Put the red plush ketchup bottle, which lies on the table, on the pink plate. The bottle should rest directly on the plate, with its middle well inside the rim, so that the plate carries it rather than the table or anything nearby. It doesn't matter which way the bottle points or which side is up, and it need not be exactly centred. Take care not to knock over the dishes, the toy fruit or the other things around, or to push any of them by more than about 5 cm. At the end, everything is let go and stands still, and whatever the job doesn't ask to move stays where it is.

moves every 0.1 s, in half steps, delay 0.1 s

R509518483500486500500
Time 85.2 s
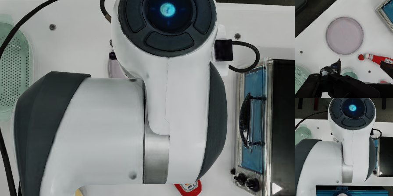C586 R507660269505600501575497433082e505579147

R517538463498472501500
R533568433498456501500
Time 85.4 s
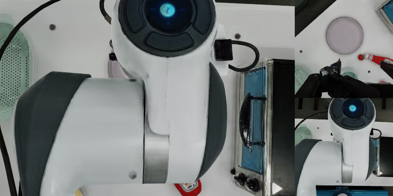C586 R507662268505600500578496437082e505579147

R549588405500446503500
R559602379502440503500
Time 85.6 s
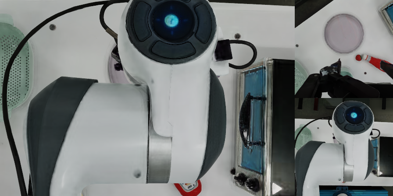C586 R509667265505600499584496445082e506578146

R561610362502436503500
R558614354504436505500
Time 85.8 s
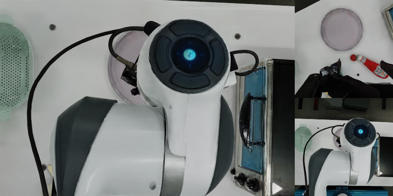C586 R514675258504600499591496459082e506577141

R555616354502434503500
R554618360502434503500
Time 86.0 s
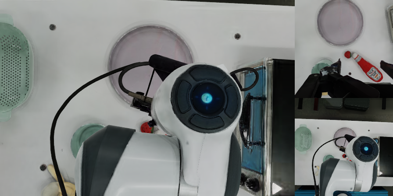C586 R518685248503600499597497475082e507576134

R555620364504434502500
R557624373504434499500
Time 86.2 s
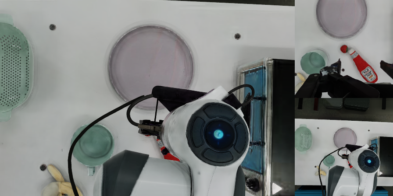C586 R522694239501600499600499491082e508576129

R556628378504434499500
R550636389503432500500
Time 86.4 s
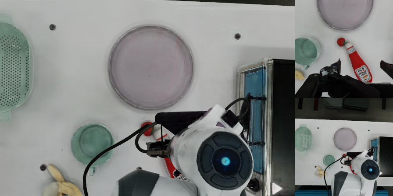C586 R527707228500600499599500512082e509576125

R544642398503432500500
R534640424503438500500
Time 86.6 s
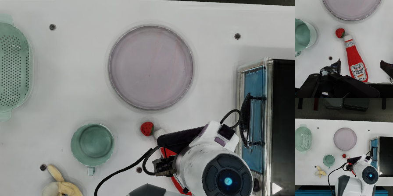C586 R530715222500600499597501525082e510576124

R527642448502444499500
R519624472499462498500
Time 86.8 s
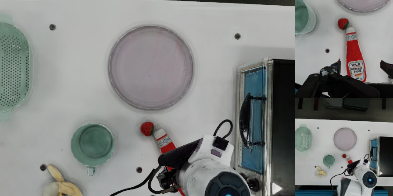C586 R532727215498600501591501542082e511576127

R513608490498478497500
R507572502498490497500
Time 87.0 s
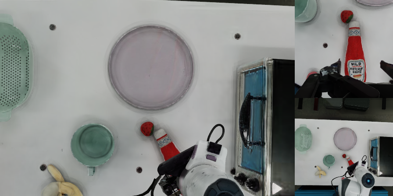C586 R533736212499600501587500549082e512577134

R502542506
R499516508
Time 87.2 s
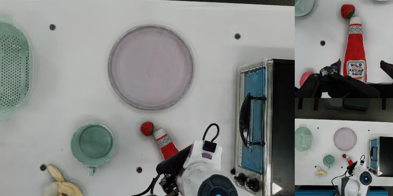C586 R534740212500600500586500550082e512577138

R500500510
R499496511
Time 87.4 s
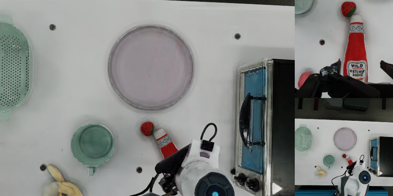C586 R534742212501600499586500551082e512578141

R499496511
R499496508
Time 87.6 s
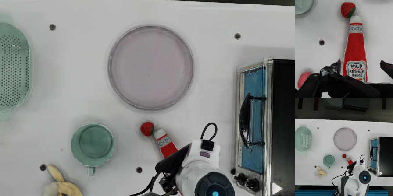C586 R534741212501600499586500551082e512578141

R499498508
R498498507
R498498507
R498498507
R498498507
R498498507
R498498507
R498498504
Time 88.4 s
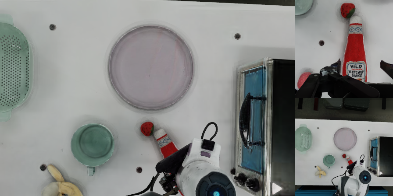C586 R534741213500600500586500551082e512578141

R498500504
hold
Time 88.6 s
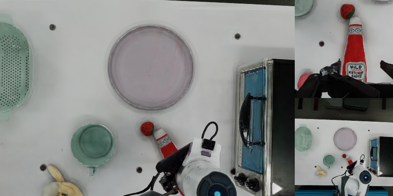C586 R534741213500600500586500551082e512578141

hold
hold
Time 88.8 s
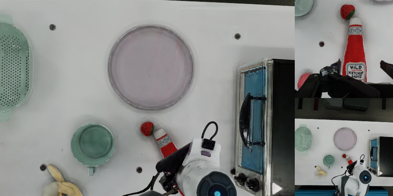C586 R534741213500600500586500551082e512578141

hold
R497524500
R494548502500502500500
R493578501499504498500
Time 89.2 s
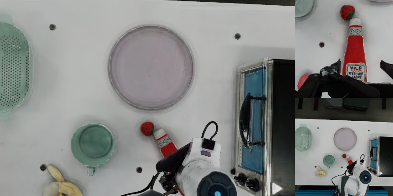C586 R533741214500600501586500550082e512578142

R493602495496504498500
R495608491496504498500
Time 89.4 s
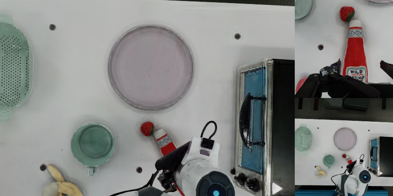C586 R533745215499600502587500549082e512579147

R497606492
R500586497
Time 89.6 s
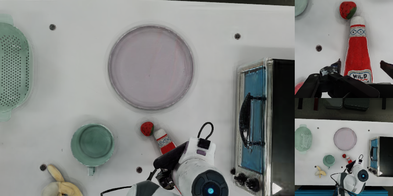C586 R532755213499600501588500548082e511582157

R504566502
R505542503
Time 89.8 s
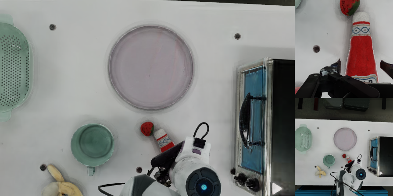C586 R532759213500600501588500548082e510585163

R504526505
R500512503498500501460
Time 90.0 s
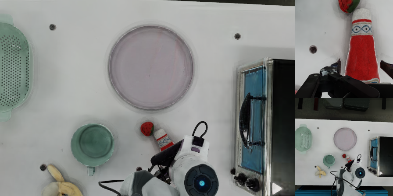C586 R532763213501600500588500548082e511587167

R497506502501500502460
R496502501501500502460
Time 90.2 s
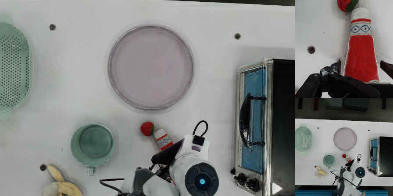C586 R533763214501600500588500548075e511588168

R496502498500500503460
R495504497498500501460
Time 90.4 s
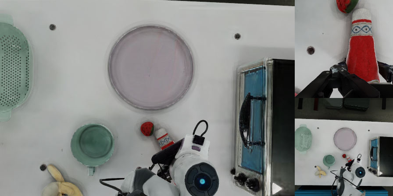C586 R533763214501600500588499548057e511588168

R495504497498500501460
R495504497498500501460
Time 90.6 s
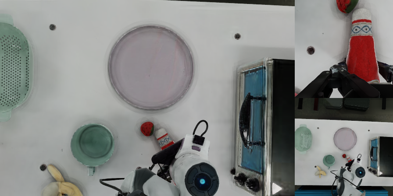C586 R533763214501600500588499548057e511588168

R495502497
R495502497
R495502497
R495504497
R495472497
R496442495
R496402498
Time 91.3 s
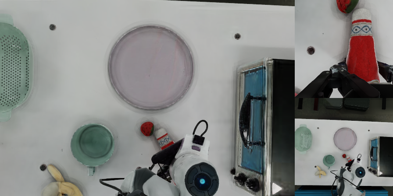C586 R533763214501600500587500548057e511587167

R493364498
R479352537
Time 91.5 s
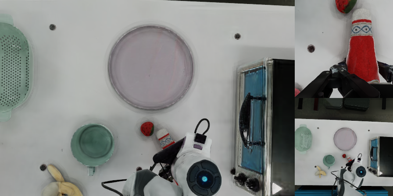C586 R534757215501600498587500549057e511584161

R466354570
R459388609
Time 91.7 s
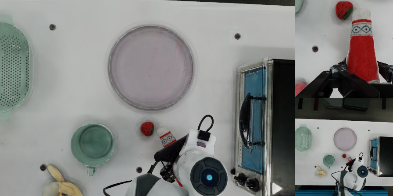C586 R533749218500600499587500549057e511581154

R460426636
R464466651
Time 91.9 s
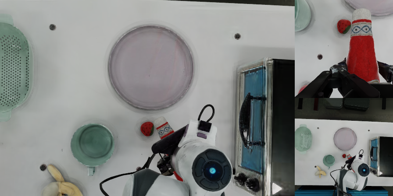C586 R530740226499600501587501549057e510579149

R465494661
R464514667493502498490
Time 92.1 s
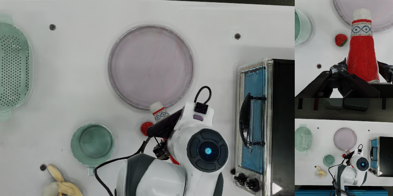C586 R526734240499600503587499550057e509581153

R466524673493504498490
R466530675494504499490
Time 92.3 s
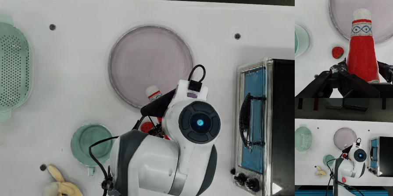C586 R523735251500600502586499550057e507584162

R466530678494504499490
R466546673496504501490
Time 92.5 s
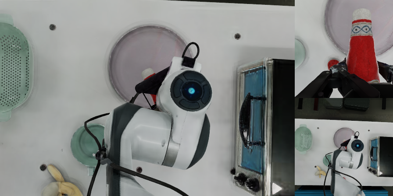C586 R521736261500600502586499550057e505588168

R468560669497506500490
R476582637497506500490
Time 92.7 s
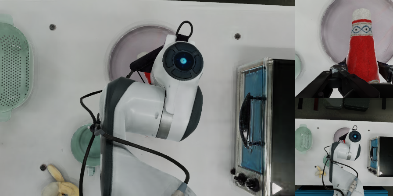C586 R518739273500600501586500551057e504594177

R485598606497506500490
R495592568496506501490
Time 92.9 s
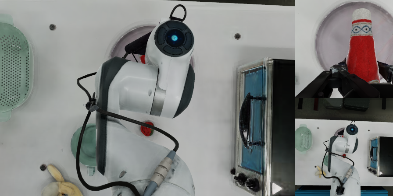C586 R515744283500600501586499551057e503601185

R502576542496506501490
R506542526498506501490
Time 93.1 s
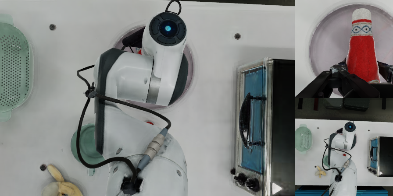C586 R515752287501600500586499551057e502608191

R505512519501506502490
R502494516502506503490
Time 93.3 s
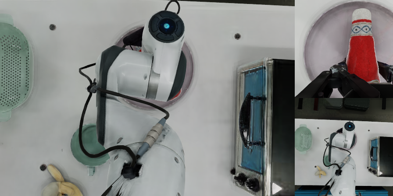C586 R515758288501600499586500551057e502612194

R500486513502506503490
R500486510502506503490
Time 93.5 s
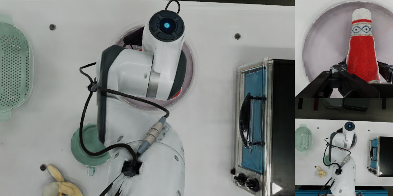C586 R515757288501600499586500551057e502612194

R501488507501506502490
R501490507501506502490
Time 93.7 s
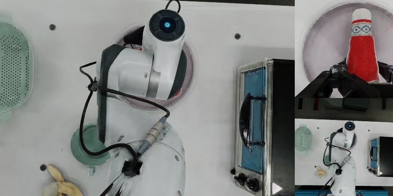C586 R515757289501600499586500551057e502612194

R501490507501506502490
R501490507501506502490
R501490507501506502490
R501490507501506502490
R501490504
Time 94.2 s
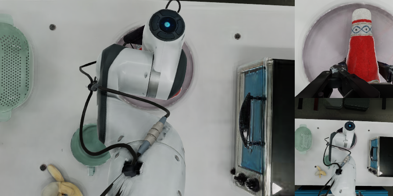C586 R515757289501600500587500550057e503612194

R501492502
R502494499
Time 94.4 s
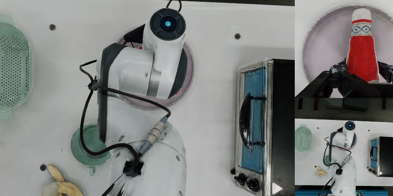C586 R515756290500600500587500549057e503612194

R499496496
R499496496
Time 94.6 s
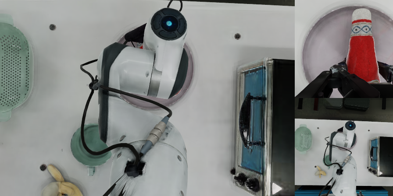C586 R515756290500600500587500548057e503612194

R499496496
R499496496
R499496496
R499496496
R499496496
R501496494
R501496494
R501496494
R501496494
R499516496
R499534496
R501544494
R502552496
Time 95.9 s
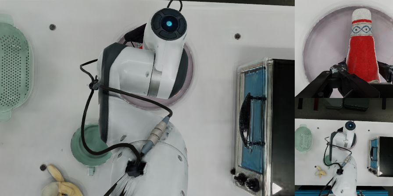C586 R515757289500600500588501548057e503613195

R504548502
R505540506
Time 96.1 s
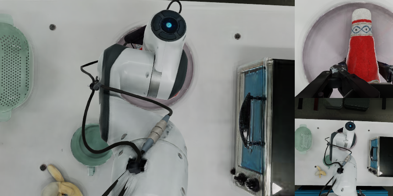C586 R515759289500600499588501548057e504614195

R505528509502500499526
R504518512503500500526
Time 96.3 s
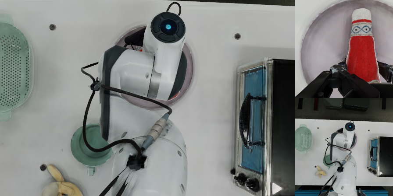C586 R515762288500600498588501548057e504614196

R503512513503500500526
R503510513503500500521
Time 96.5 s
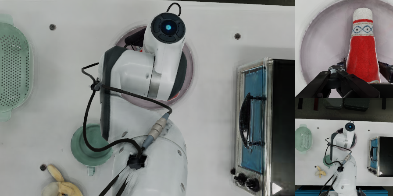C586 R515762288500600498588501548067e504615196

R503508513504500499510
R502506512
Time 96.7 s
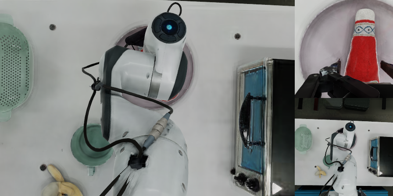C586 R515762288499600498588501548083e504615196

R502494512
R500484510
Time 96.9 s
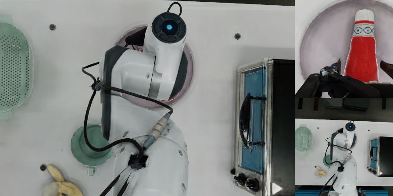C586 R515762288499600499588501548082e504615196

R500458510
R501436507
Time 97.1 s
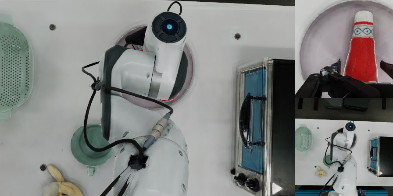C586 R515761289499600499588501548082e504614196

R500412500
R503398495
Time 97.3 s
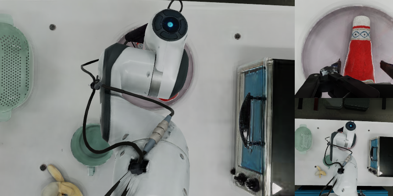C586 R515756291499600501588501548082e504612194

R507396489
R510402487
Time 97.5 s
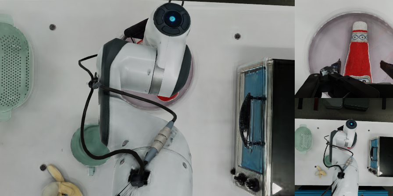C586 R513746292497600501588502548082e504608191

R515436483498498494500
R516470482497498492500
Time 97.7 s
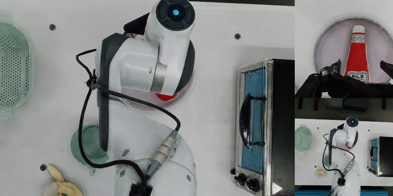C586 R513740292497600501588502547082e504605189

R518498481497498492500
R519512482495498491500
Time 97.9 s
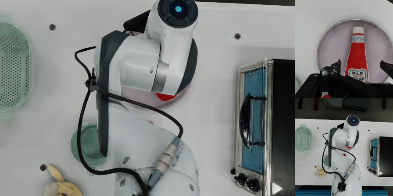C586 R513737292496600501588503547082e505603188

R519514485497498492500
R520512489498498491500
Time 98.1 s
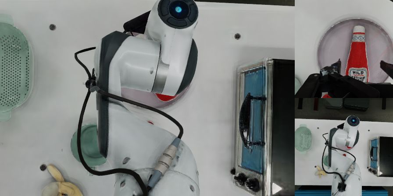C586 R513737291496600501588503547082e505603187

R520510489498496491500
R519510492498496491500
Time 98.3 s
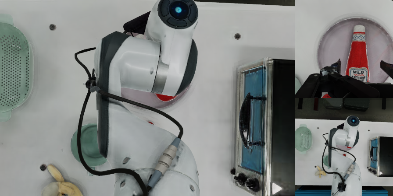C586 R513737291496600500588503547082e505603187

R519508492498496491500
R519508492498496491500
R519508492498496491500
R519508492498496491500
R519508492498496491500
R515508493499498493500
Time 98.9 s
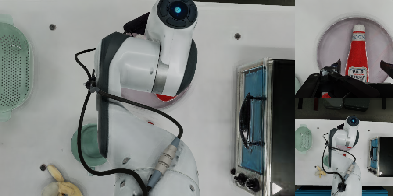C586 R514737290498600500588502548082e505603187

R512506496
R506504498
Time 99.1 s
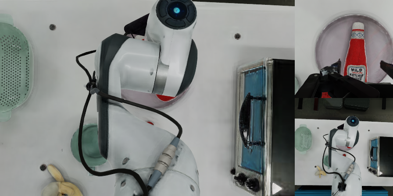C586 R515738290499600499587502549082e505603187

R504502502
hold
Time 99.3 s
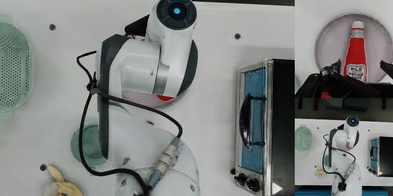C586 R515738289499600499587501549082e505603187

hold
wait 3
R498502504
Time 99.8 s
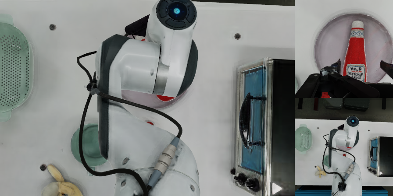C586 R515738289499600499587501549082e504603187

hold
hold
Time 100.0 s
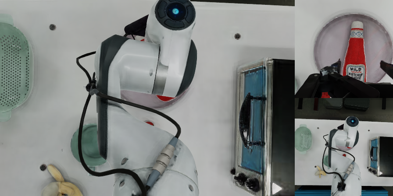C586 R515738290500600500587500549082e504603187

hold
hold
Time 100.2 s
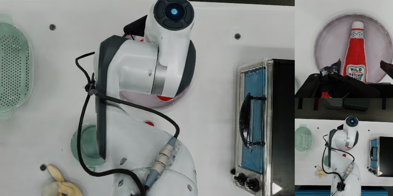C586 R515738290500600500587500549082e504603187

hold
hold
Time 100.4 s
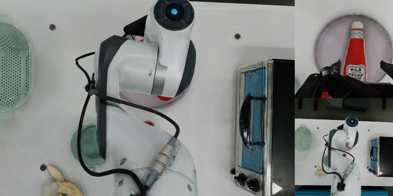C586 R515738290500600500587500549082e504603187

hold
hold
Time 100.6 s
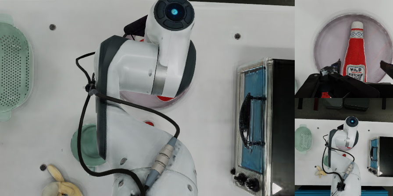C586 R515738290500600500587500548082e504603187

hold
hold
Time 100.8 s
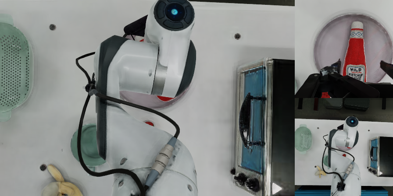C586 R515738290500600500587500548082e504603187

hold
hold
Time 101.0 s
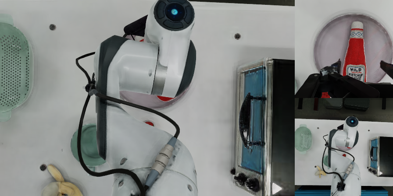C586 R515738290500600500587500548082e504603187

hold
hold
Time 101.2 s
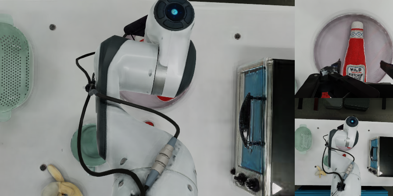C586 R515738290500600500587500548082e504603187

done
